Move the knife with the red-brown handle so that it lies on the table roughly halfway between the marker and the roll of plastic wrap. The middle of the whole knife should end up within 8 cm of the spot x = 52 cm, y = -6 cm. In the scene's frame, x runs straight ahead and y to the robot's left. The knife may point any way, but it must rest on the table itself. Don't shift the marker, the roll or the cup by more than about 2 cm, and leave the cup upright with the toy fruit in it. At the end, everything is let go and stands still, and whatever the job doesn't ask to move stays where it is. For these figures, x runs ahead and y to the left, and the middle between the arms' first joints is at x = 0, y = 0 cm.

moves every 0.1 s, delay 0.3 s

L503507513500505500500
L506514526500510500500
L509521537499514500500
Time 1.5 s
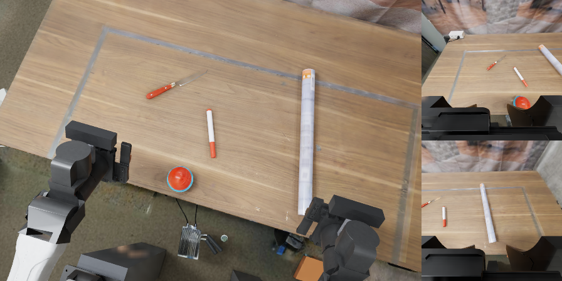C576 R566699257522567571593506465074 L444695293521566572596500471074

L510527542499516500500
L512525540500518500500
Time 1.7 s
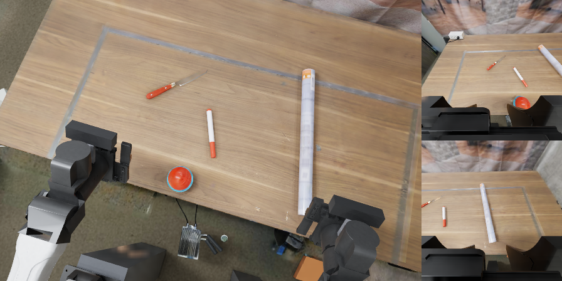C576 R566699257522567571593506465074 L445695294523565572595500470074

L514521540501519499500
L514518542502519499500
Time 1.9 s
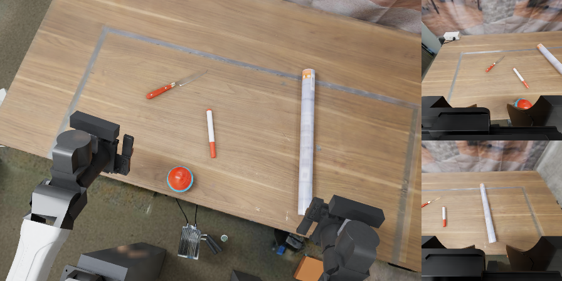C576 R566699257522567571593506465074 L445699300526567570594499465074

L514518541502519499500
L513521540502519499500
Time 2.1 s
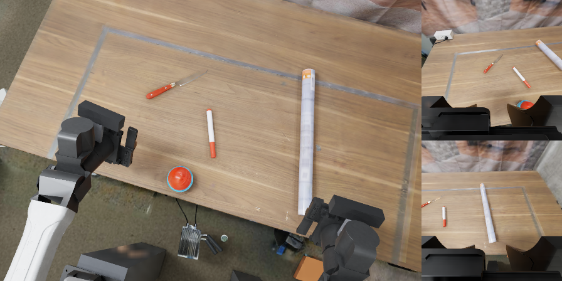C576 R566699257522567571593506465074 L447704305532568566591499458074

L512525539501519499500
L512525537500518499500
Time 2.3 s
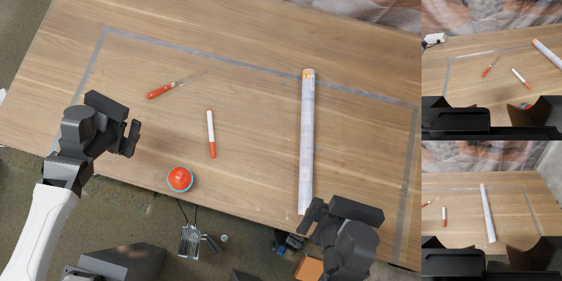C576 R566699257522567571593506465074 L448706312537567564587498451074

L511527537500519499500
L511527536500519500500
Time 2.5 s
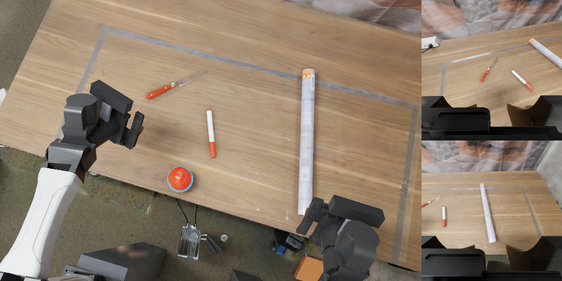C576 R566699257522567571593506465074 L450709318543567561583498444074

L511528534499518500500
L510531531498518500500
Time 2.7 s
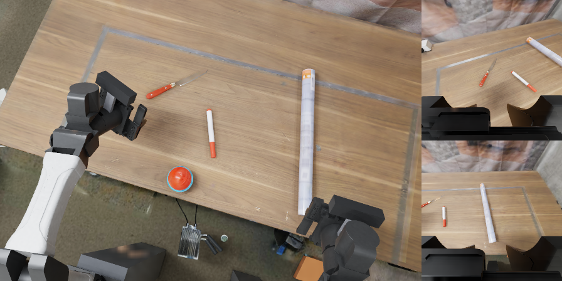C576 R566699257522567571593506465074 L452713324548566558578498438074

L510535527496518500500
L508536522495517500500
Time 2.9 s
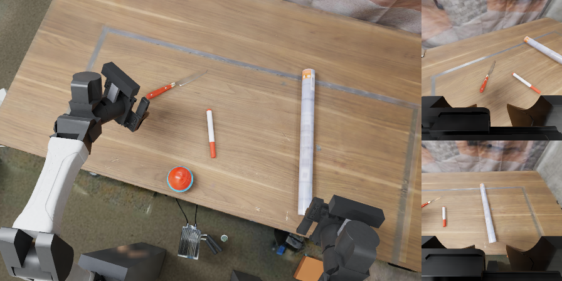C576 R566699257522567571593506465074 L454715331553565555573499431074

L505532512494513500500
L504532505493512500500
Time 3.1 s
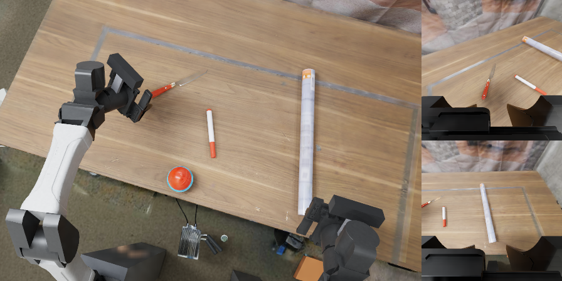C576 R566699257522567571593506465074 L455718338557564551567500426074

L504529502493511500500
L504529504494510500500
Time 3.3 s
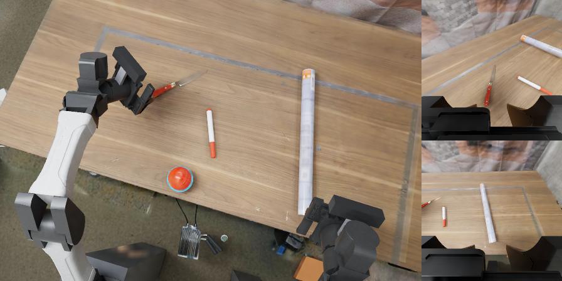C576 R566699257522567571593506465074 L457721344561563548561500421074

L503530501493508500500
L502530498493507500500
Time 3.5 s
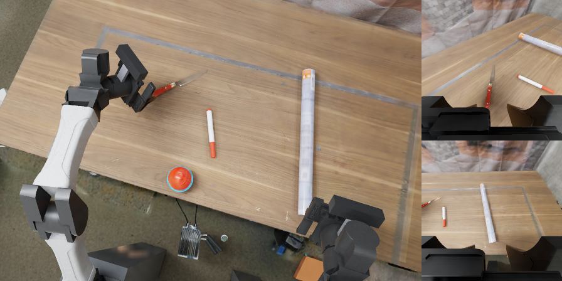C576 R566699257522567571593506465074 L458723346563564544557500418074

L501528497493506500500
L500526497493505500500
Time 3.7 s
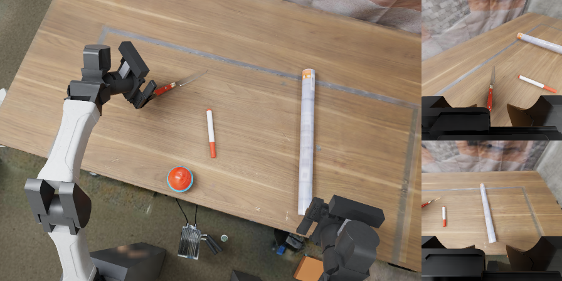C576 R566699257522567571593506465074 L459725348565563542553501415074

L500525498494505500500
L500525498494504500500
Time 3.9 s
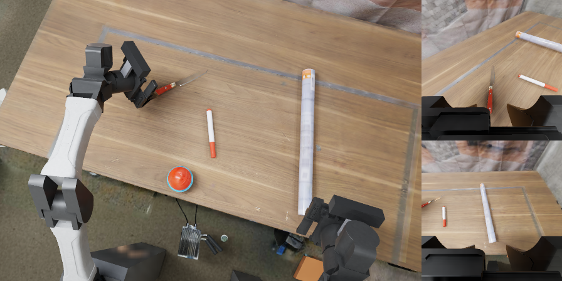C576 R566699257522567571593506465074 L459727349567563539551500414074

L500525497493504500500
L499523496493503500500
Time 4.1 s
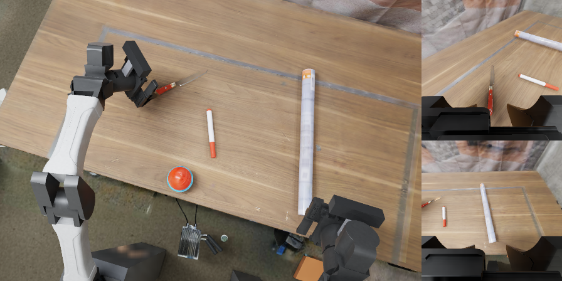C576 R566699257522567571593506465074 L460728350567563538549500413074

L498522494493502500500
L498520492493501500500
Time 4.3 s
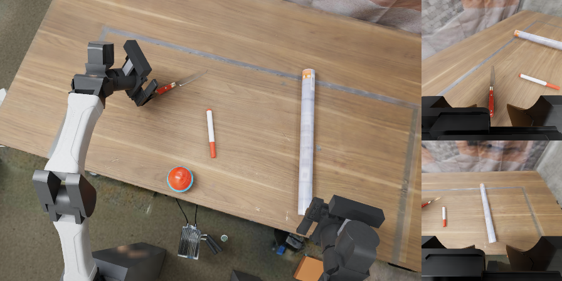C576 R566699257522567571593506465074 L460729351568563537547500412074

L498520492493501500500
L498520492493501500500
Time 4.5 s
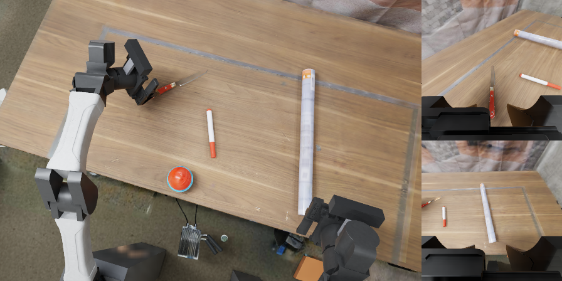C576 R566699257522567571593506465074 L460729351568563536546500411074

L498519493494501500500
L498519493494501500500
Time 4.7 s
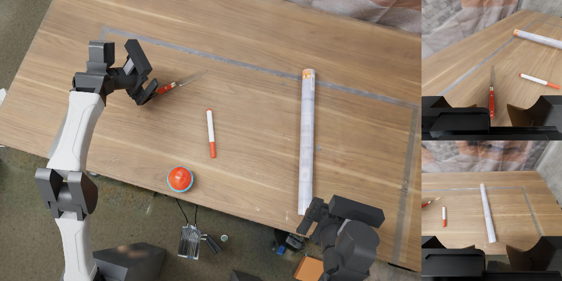C576 R566699257522567571593506465074 L460729351568564536546500411074

L498519494494501500500
L498519494494501500500
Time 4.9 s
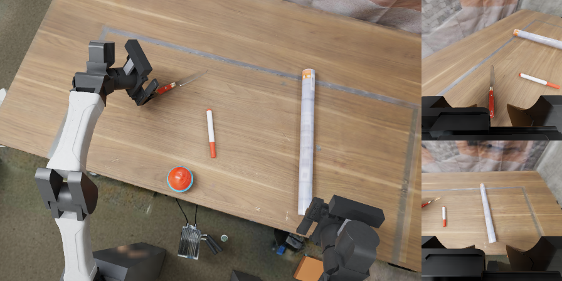C576 R566699257522567571593506465074 L460729351568564535546500411074

L498519494494501500500
L498519494494501500500
L498519494494501500500
L498518494494500500500
L498514495495500500500
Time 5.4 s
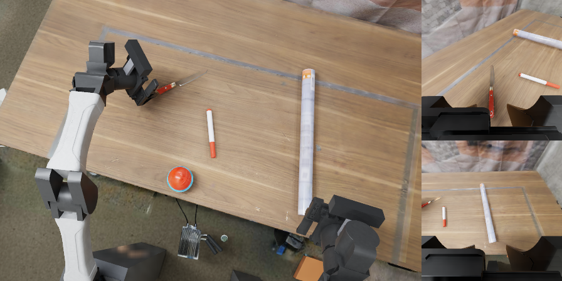C576 R566699257522567571593506465074 L460730351569564535546500411074

L499512495496500500500
L499512495496500500500
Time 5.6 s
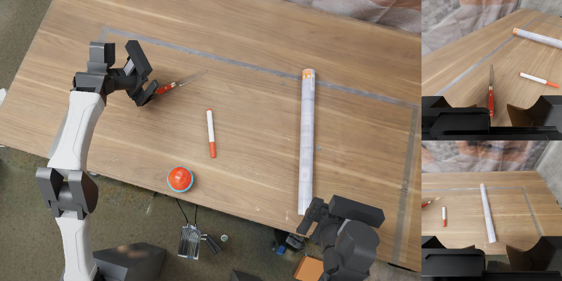C576 R566699257522567571593506465074 L460731350569564534546498411074

L499512495496500500500
L499512495496500500500
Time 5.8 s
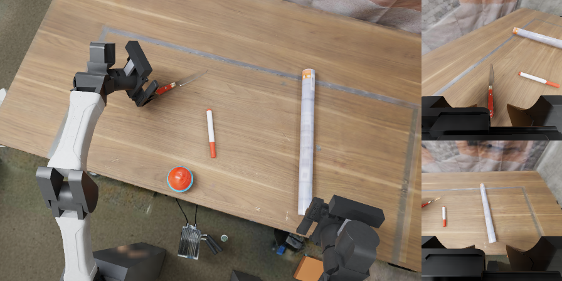C576 R566699257522567571593506465074 L460731350569564534546498411074

L499512495496500500500
L499512496496500500500
L499511496496500500500
L499510496496500500500
L499508497
L499504498
L500503499
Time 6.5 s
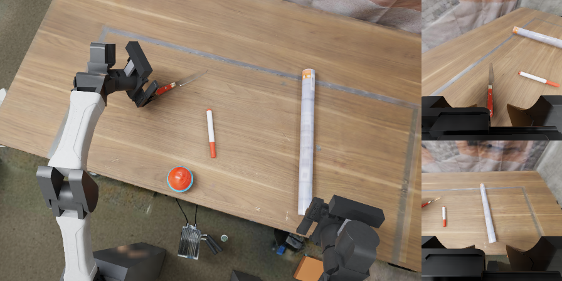C576 R566699257522567571593506465074 L460733350569565533546497411074

L500502499
L500502499
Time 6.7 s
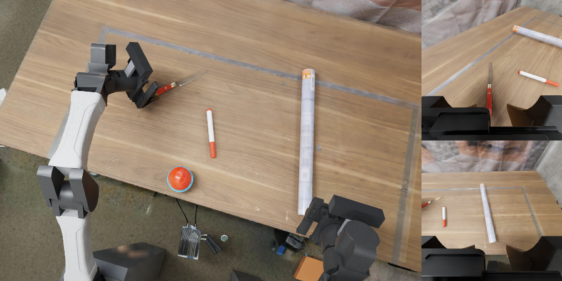C576 R566699257522567571593506465074 L460734350569565532546496411074

L500502499
L500502499
hold
L500502499
hold
L500502499
L500502499
L510508509501500498500
L520514518502499496500
L521513520503499495500
L520516521504499495490
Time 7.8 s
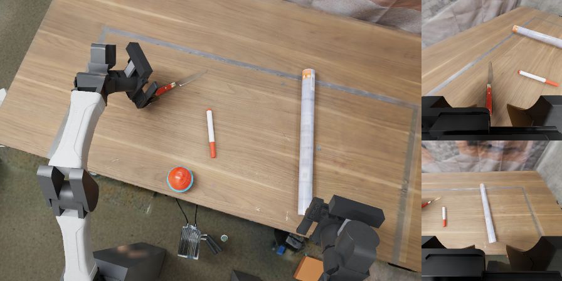C576 R566699257522567571593506465074 L460734349569565532546495411074

L522514519506499494490
L519511517508500494492
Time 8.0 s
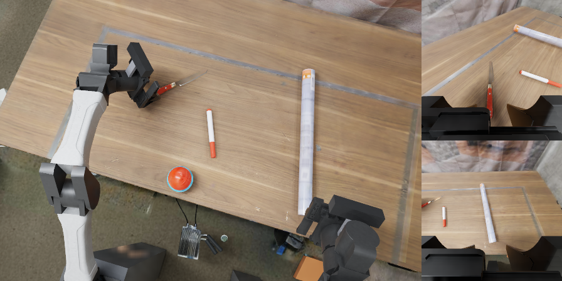C576 R566699257522567571593506465074 L460738351569565532546494412074

L515513513507500496500
L511514509505500497500
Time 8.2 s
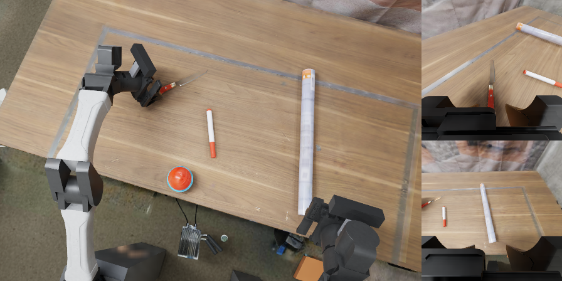C576 R566699257522567571593506465074 L462742353570564531547492412063

L508511508504500498500
L508511506504500498500
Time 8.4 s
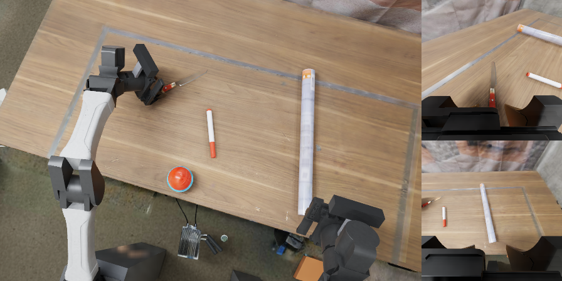C576 R566699257522567571593506465074 L464745355571562533547493412058

L507513504503501499500
L506511502502500499460
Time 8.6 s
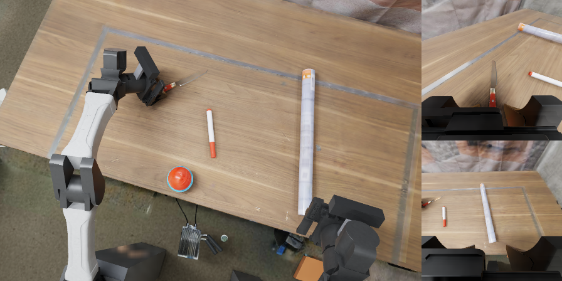C576 R566699257522567571593506465074 L464747355572561534547493412059

L505511500500500500460
L505510498499500500460
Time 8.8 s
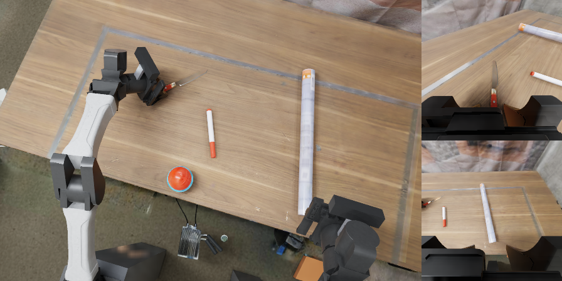C576 R566699257522567571593506465074 L464748356572559535547495412058

L506510495497500500477
L505510494497500500487
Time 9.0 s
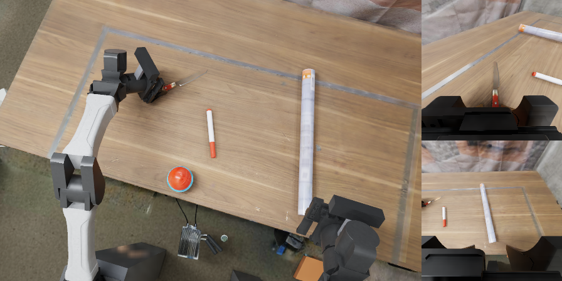C576 R566699257522567571593506465074 L465748357573558537547497412034

L505510495497500500487
L505510495497500501487
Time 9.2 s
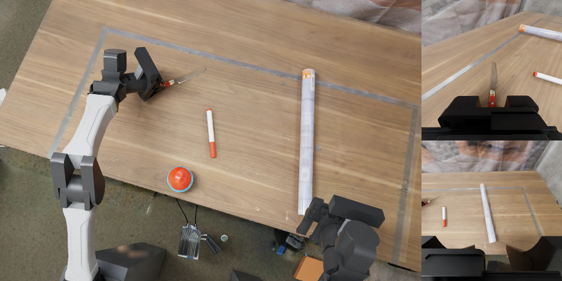C576 R566699257522567571593506465074 L465748357573557537547498412014

L506493494497500501490
L507476493497500501490
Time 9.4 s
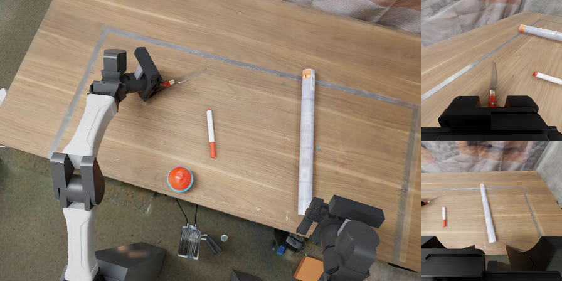C576 R566699257522567571593506465074 L465748358573557537547498412014

L514457487497500501490
L522440483
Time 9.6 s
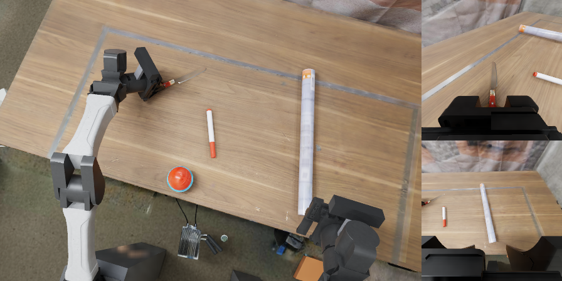C576 R566699257522567571593506465074 L465748358573557537547498412014

L520444487
L515449494504499500490
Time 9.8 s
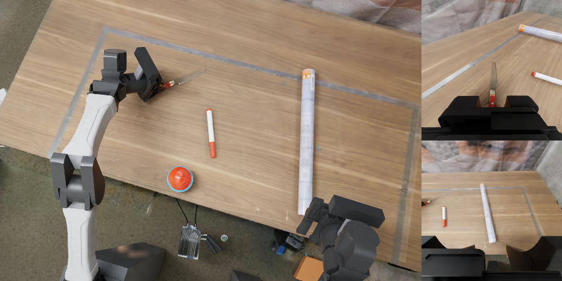C576 R566699257522567571593506465074 L465748356573559535547495412014

L508458501505499500490
L502467504505498500490
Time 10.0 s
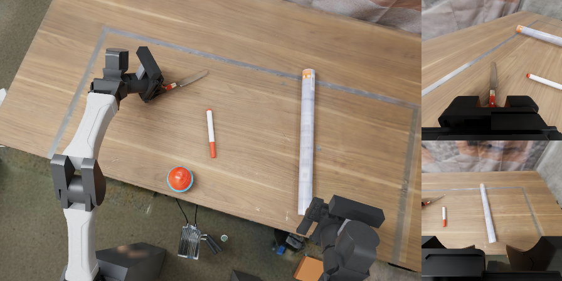C576 R566699257522567571593506465074 L467745353573560532546492412014

L501472504505498501490
L501475504505498501490
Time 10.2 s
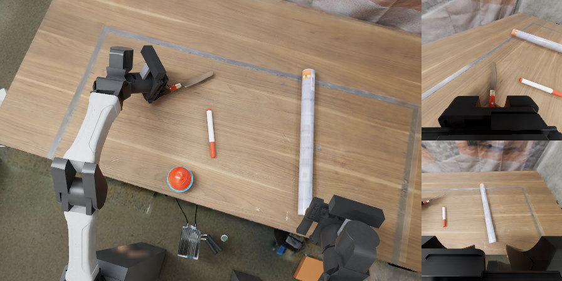C576 R566699257522567571593506465074 L471741352574560531545491411014

L501475504505498500490
L500475505505498500490
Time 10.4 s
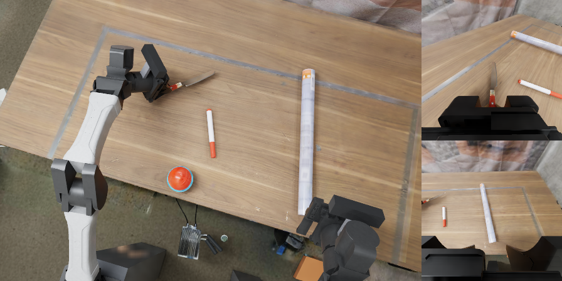C576 R566699257522567571593506465074 L471739352574560531545491411014

L500475505505498500490
L501475504505499500490
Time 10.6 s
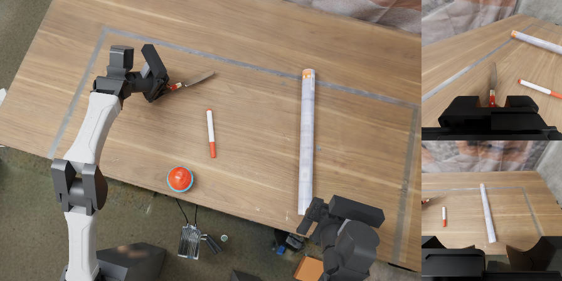C576 R566699257522567571593506465074 L471739351573560531545491411014

L501475504505499500490
L501475504505499500490
L501474505505499500490
L501474505506499500490
L501475505506499500490
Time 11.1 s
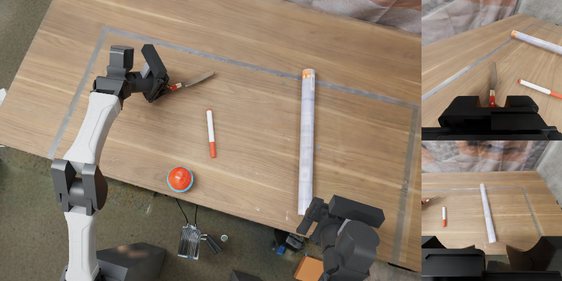C576 R566699257522567571593506465074 L471739351573560531545491411014

L501477505505499500490
L501478505505499500490
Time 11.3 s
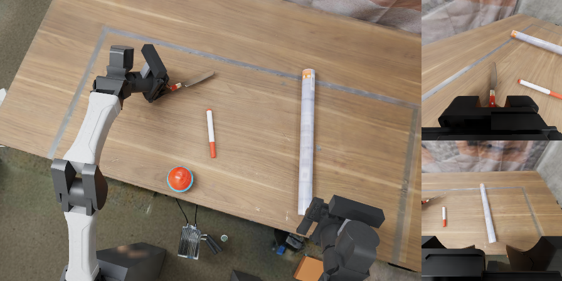C576 R566699257522567571593506465074 L471739351573560531545491411014

L501477505505499500490
L501478505505499500490
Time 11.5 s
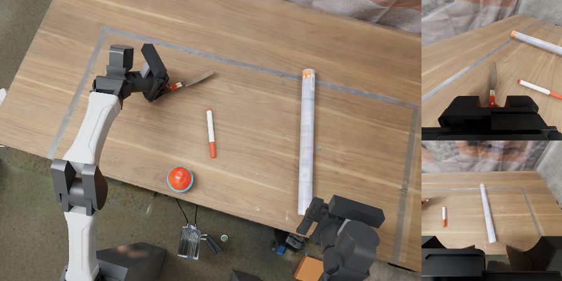C576 R566699257522567571593506465074 L471739351573560531545491411014

L501478504505499500490
L501478504505499500490
L501478504505499500490
L501478504505499500490
L501478504505499500490
L501478504505499500490
L501480504505499500490
L501484504504499500490
L500491503
L500499503
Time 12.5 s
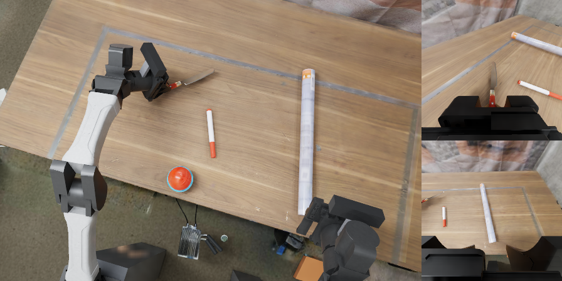C576 R566699257522567571593506465074 L471736352573560533546492411014

L500502503
L500502503
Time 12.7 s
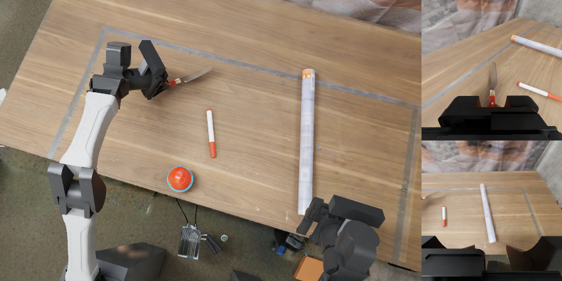C576 R566699257522567571593506465074 L471733352573559534546494411014

L500501503
L500502503
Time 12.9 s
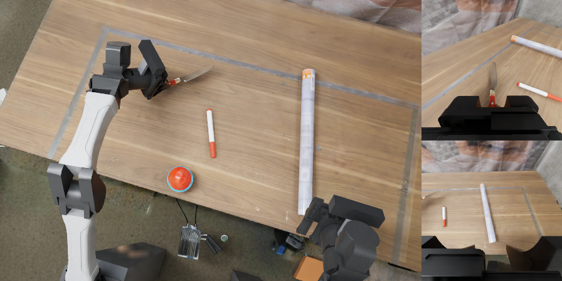C576 R566699257522567571593506465074 L470733352573559534546494411014

L500502503
L500502503
L501502502
L501501502
L501502502
L511501492501494500490
L521500482501489500490
L521499483501490500490
L530492486504489499490
L532491489506486499490
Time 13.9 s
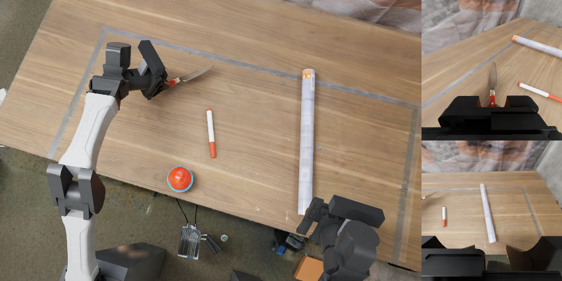C576 R566699257522567571593506465074 L470734350571560536549494413014

L529496481503482499490
L524498486503485499490
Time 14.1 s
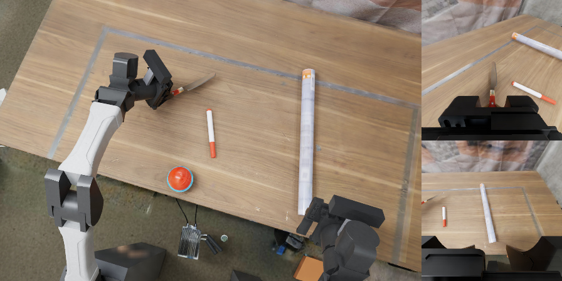C576 R566699257522567571593506465074 L475734345569562538553493415014

L525498487503484499490
L524499486503483499490
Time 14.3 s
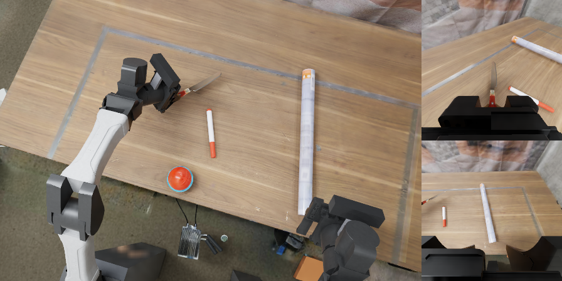C576 R566699257522567571593506465074 L479733342567561543558494418014

L526501479502481500490
L522500483502484499490
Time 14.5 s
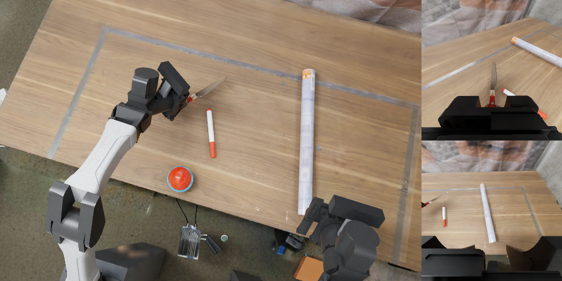C576 R566699257522567571593506465074 L484732337564561547562495422014

L525500482502484499490
L524501482502482499490
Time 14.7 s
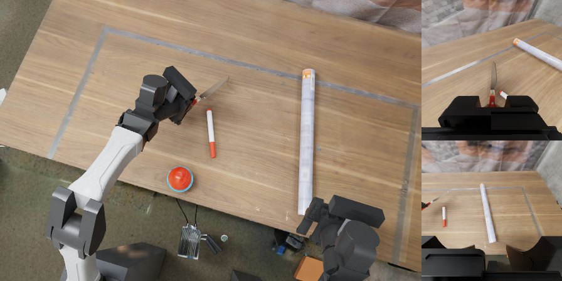C576 R566699257522567571593506465074 L488732334560561552568496427014

L525503477501480499490
L519504481501483500490
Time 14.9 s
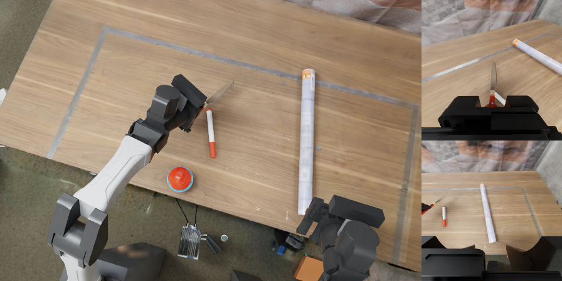C576 R566699257522567571593506465074 L493731330556561555572496431014

L521504480501483499490
L520504480501481499490
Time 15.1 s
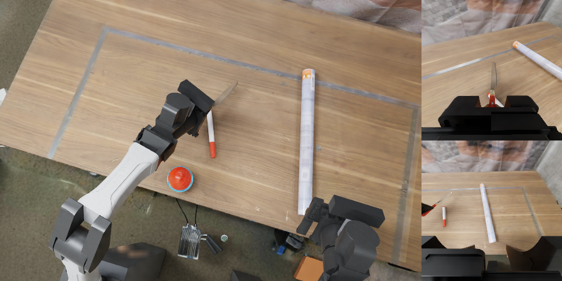C576 R566699257522567571593506465074 L497731326552561560577497436014

L523506476501479500490
L517506480500483500490
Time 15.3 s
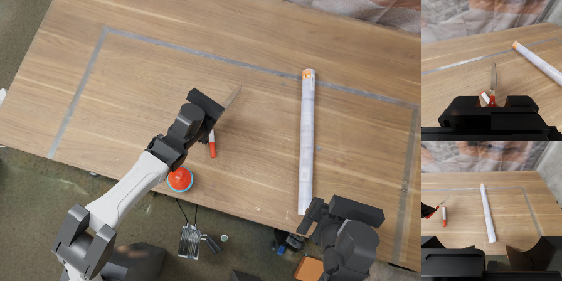C576 R566699257522567571593506465074 L502731322548561563581497441014

L519508478500483500490
L518511478499482501490
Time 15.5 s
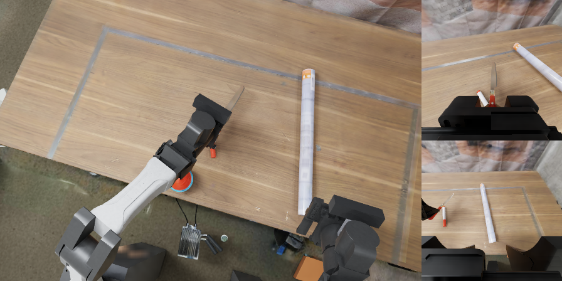C576 R566699257522567571593506465074 L506731319543560568586498448014

L521513476499479502490
L517514482499483502490
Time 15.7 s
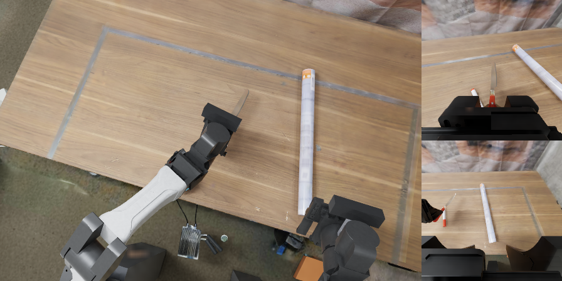C576 R566699257522567571593506465074 L511730314539559571588498453014

L520527481498483503490
L517541481496481505490
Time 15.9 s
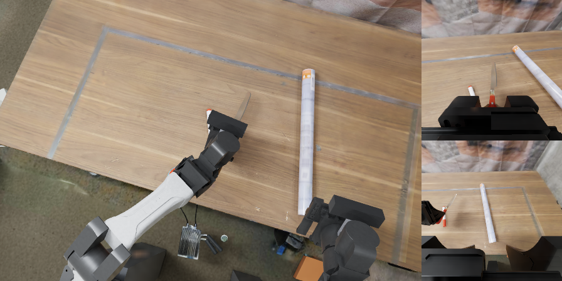C576 R566699257522567571593506465074 L514729311534558574592497461014

L520548480495479506490
L510543485496484506490
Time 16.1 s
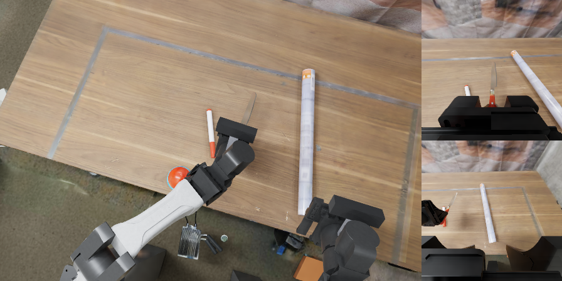C576 R566699257522567571593506465074 L520726307530555577594495467014

L505544489496490506490
L500545497497493506490
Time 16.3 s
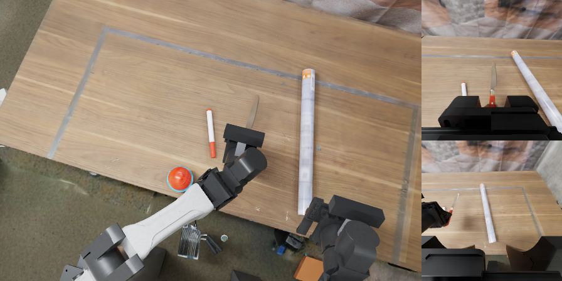C576 R566699257522567571593506465074 L524729305524556580597495474014

L500545504498495505490
L499546505498496505490
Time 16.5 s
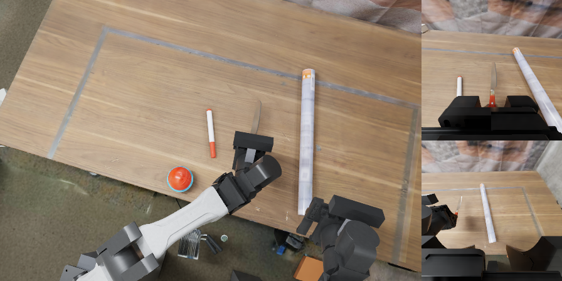C576 R566699257522567571593506465074 L529733302519557580598495480014

L498542504499498505490
L500537506499498503490
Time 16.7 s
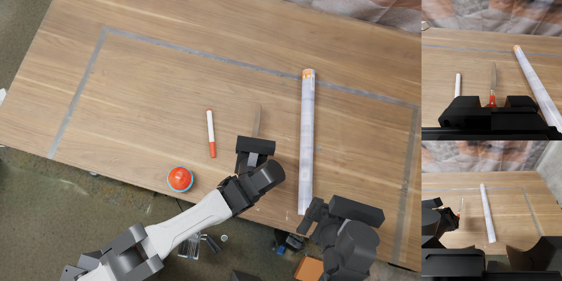C576 R566699257522567571593506465074 L529736301517557580598496483014

L500535506
L499536506
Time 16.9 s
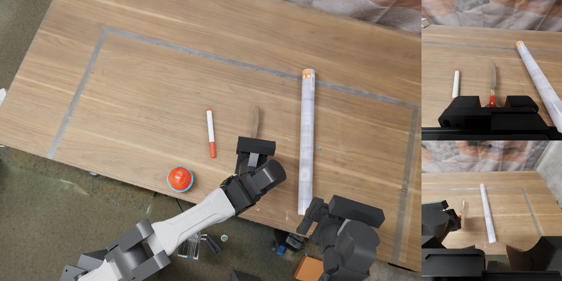C576 R566699257522567571593506465074 L529740301514559580599498484014

L498532506500499502518
L497528505500499502518
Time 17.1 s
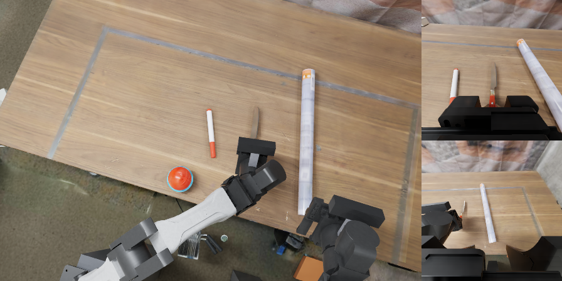C576 R566699257522567571593506465074 L530743301514559580599498484014

L496525503499499503518
L494526501499499504500
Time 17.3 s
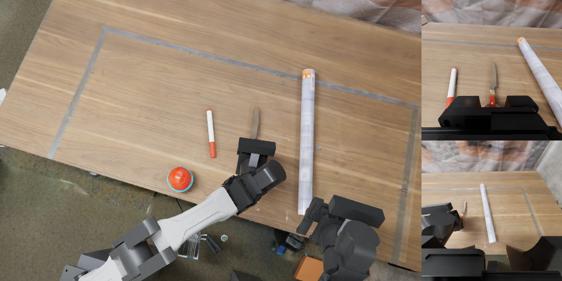C576 R566699257522567571593506465074 L530745302514559580599497484014

L493528500498499505500
L493528500498499505500
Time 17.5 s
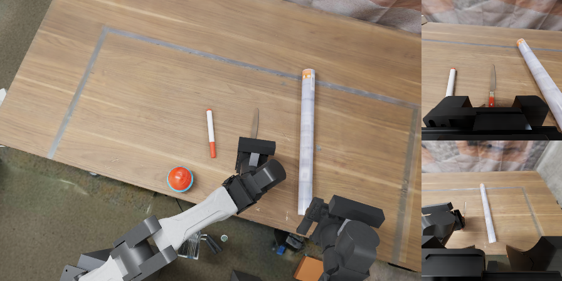C576 R566699257522567571593506465074 L531745303515557580599496485032

L493528500498499505500
L493518498498499505506
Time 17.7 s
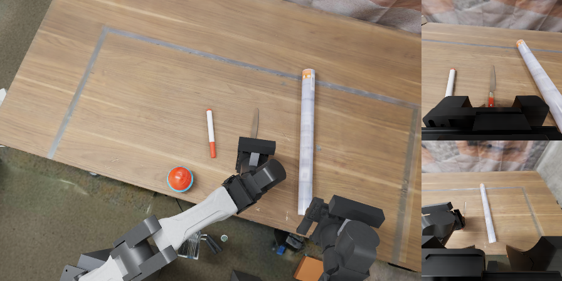C576 R566699257522567571593506465074 L531744303515557581599495485032

L492508497498500505506
L492491491498500505517
L491474486498500505512
L492457478498499504519
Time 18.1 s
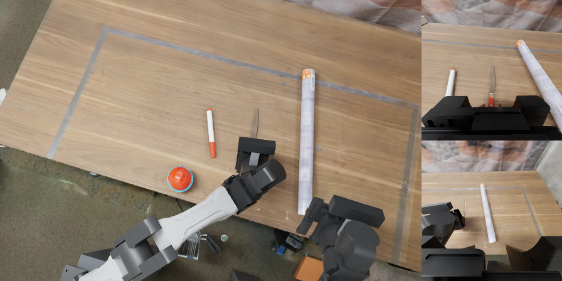C576 R566699257522567571593506465074 L531744303515557581599496485036

L494445474500499502510
L495450469500500501520
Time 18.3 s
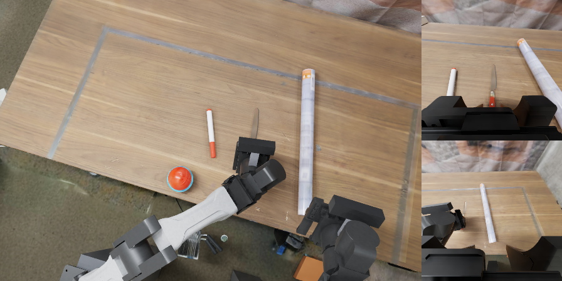C576 R566699257522567571593506465074 L530744302514558580599498485048

L493464467499500503511
L491489477498499505507
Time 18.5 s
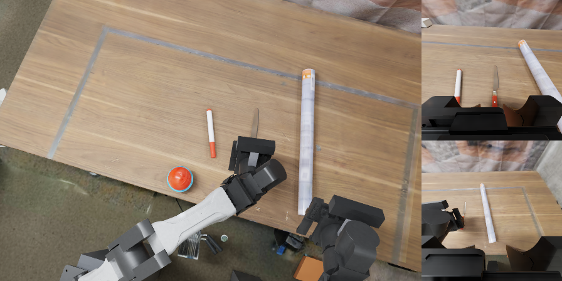C576 R566699257522567571593506465074 L529737301513559580599498486059

L490506488497499507500
L490514494497499507500
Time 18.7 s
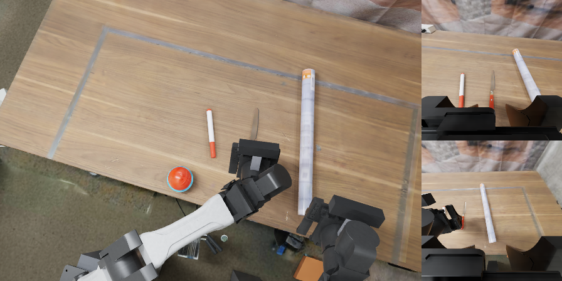C576 R566699257522567571593506465074 L530725296515557581599495485071

L492513497498499506500
L494512498498499504500
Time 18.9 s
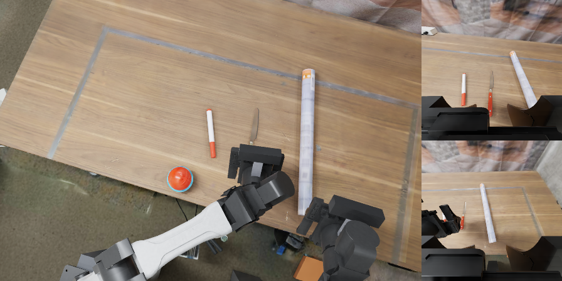C576 R566699257522567571593506465074 L529721293516556581599495485074

L495511499499499504500
L496511498499499504500
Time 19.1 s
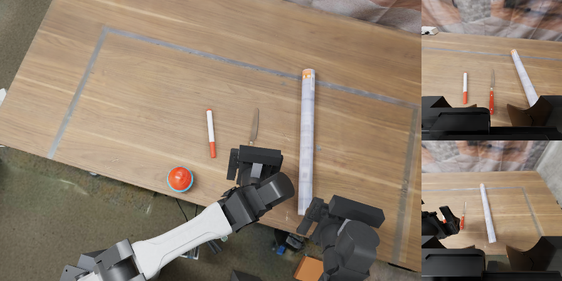C576 R566699257522567571593506465074 L529722292514557581599497485074

L496511498499499504500
L496511498498499504500
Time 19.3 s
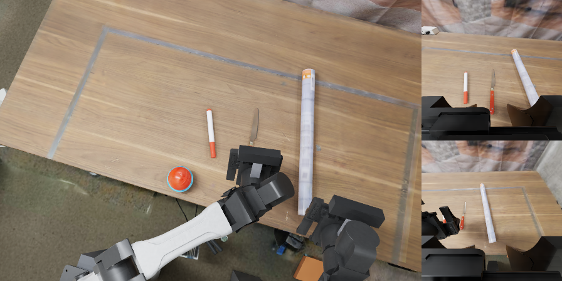C576 R566699257522567571593506465074 L528722292514558581599497485074

L497511498498500504500
L497510499499500503500
L498510499499500503500
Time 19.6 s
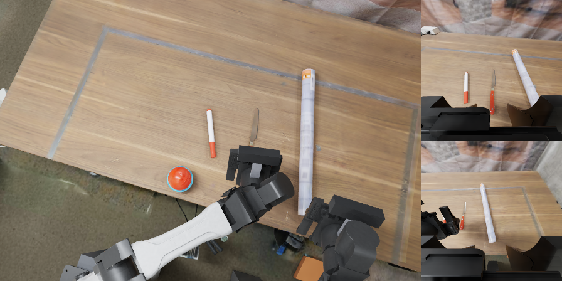C576 R566699257522567571593506465074 L528722292513558581599497486074

L498510499499500503500
L498510499499500503500
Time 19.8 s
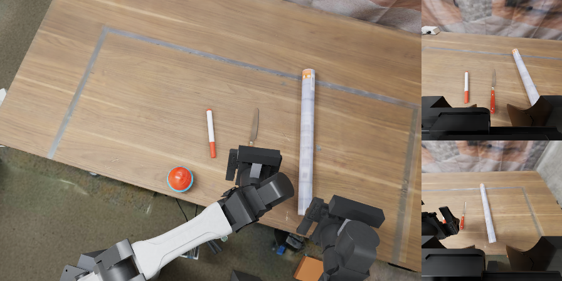C576 R566699257522567571593506465074 L528722292513558580599497486074

L498510499499500503500
L498510499499500503500
L498510499499500503500
L498510499499500503500
L498509499499500503500
L498509499
L499509499
L499509499
L499509499
L499509499
L499509499
L499509499
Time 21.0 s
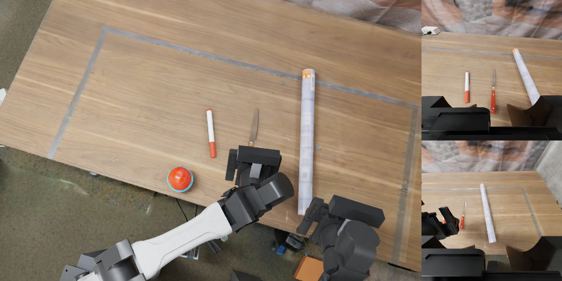C576 R566699257522567571593506465074 L528722292513558580599498486074

L499509499
L499509499
L499509499
L499508499
L500505499
L499503499
hold
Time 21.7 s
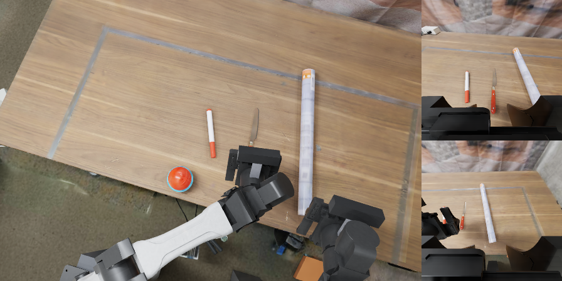C576 R566699257522567571593506465074 L528723292512558580599499486074

hold
hold
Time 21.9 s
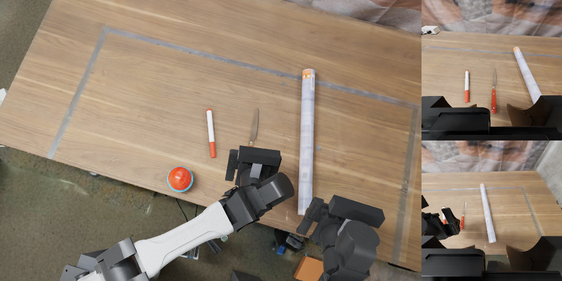C576 R566699257522567571593506465074 L527724292512559580599499486074

hold
hold
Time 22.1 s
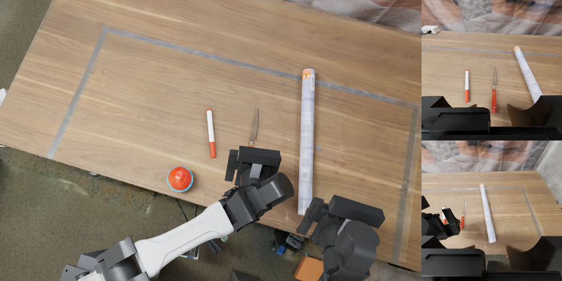C576 R566699257522567571593506465074 L527724292511559580599500486074

done
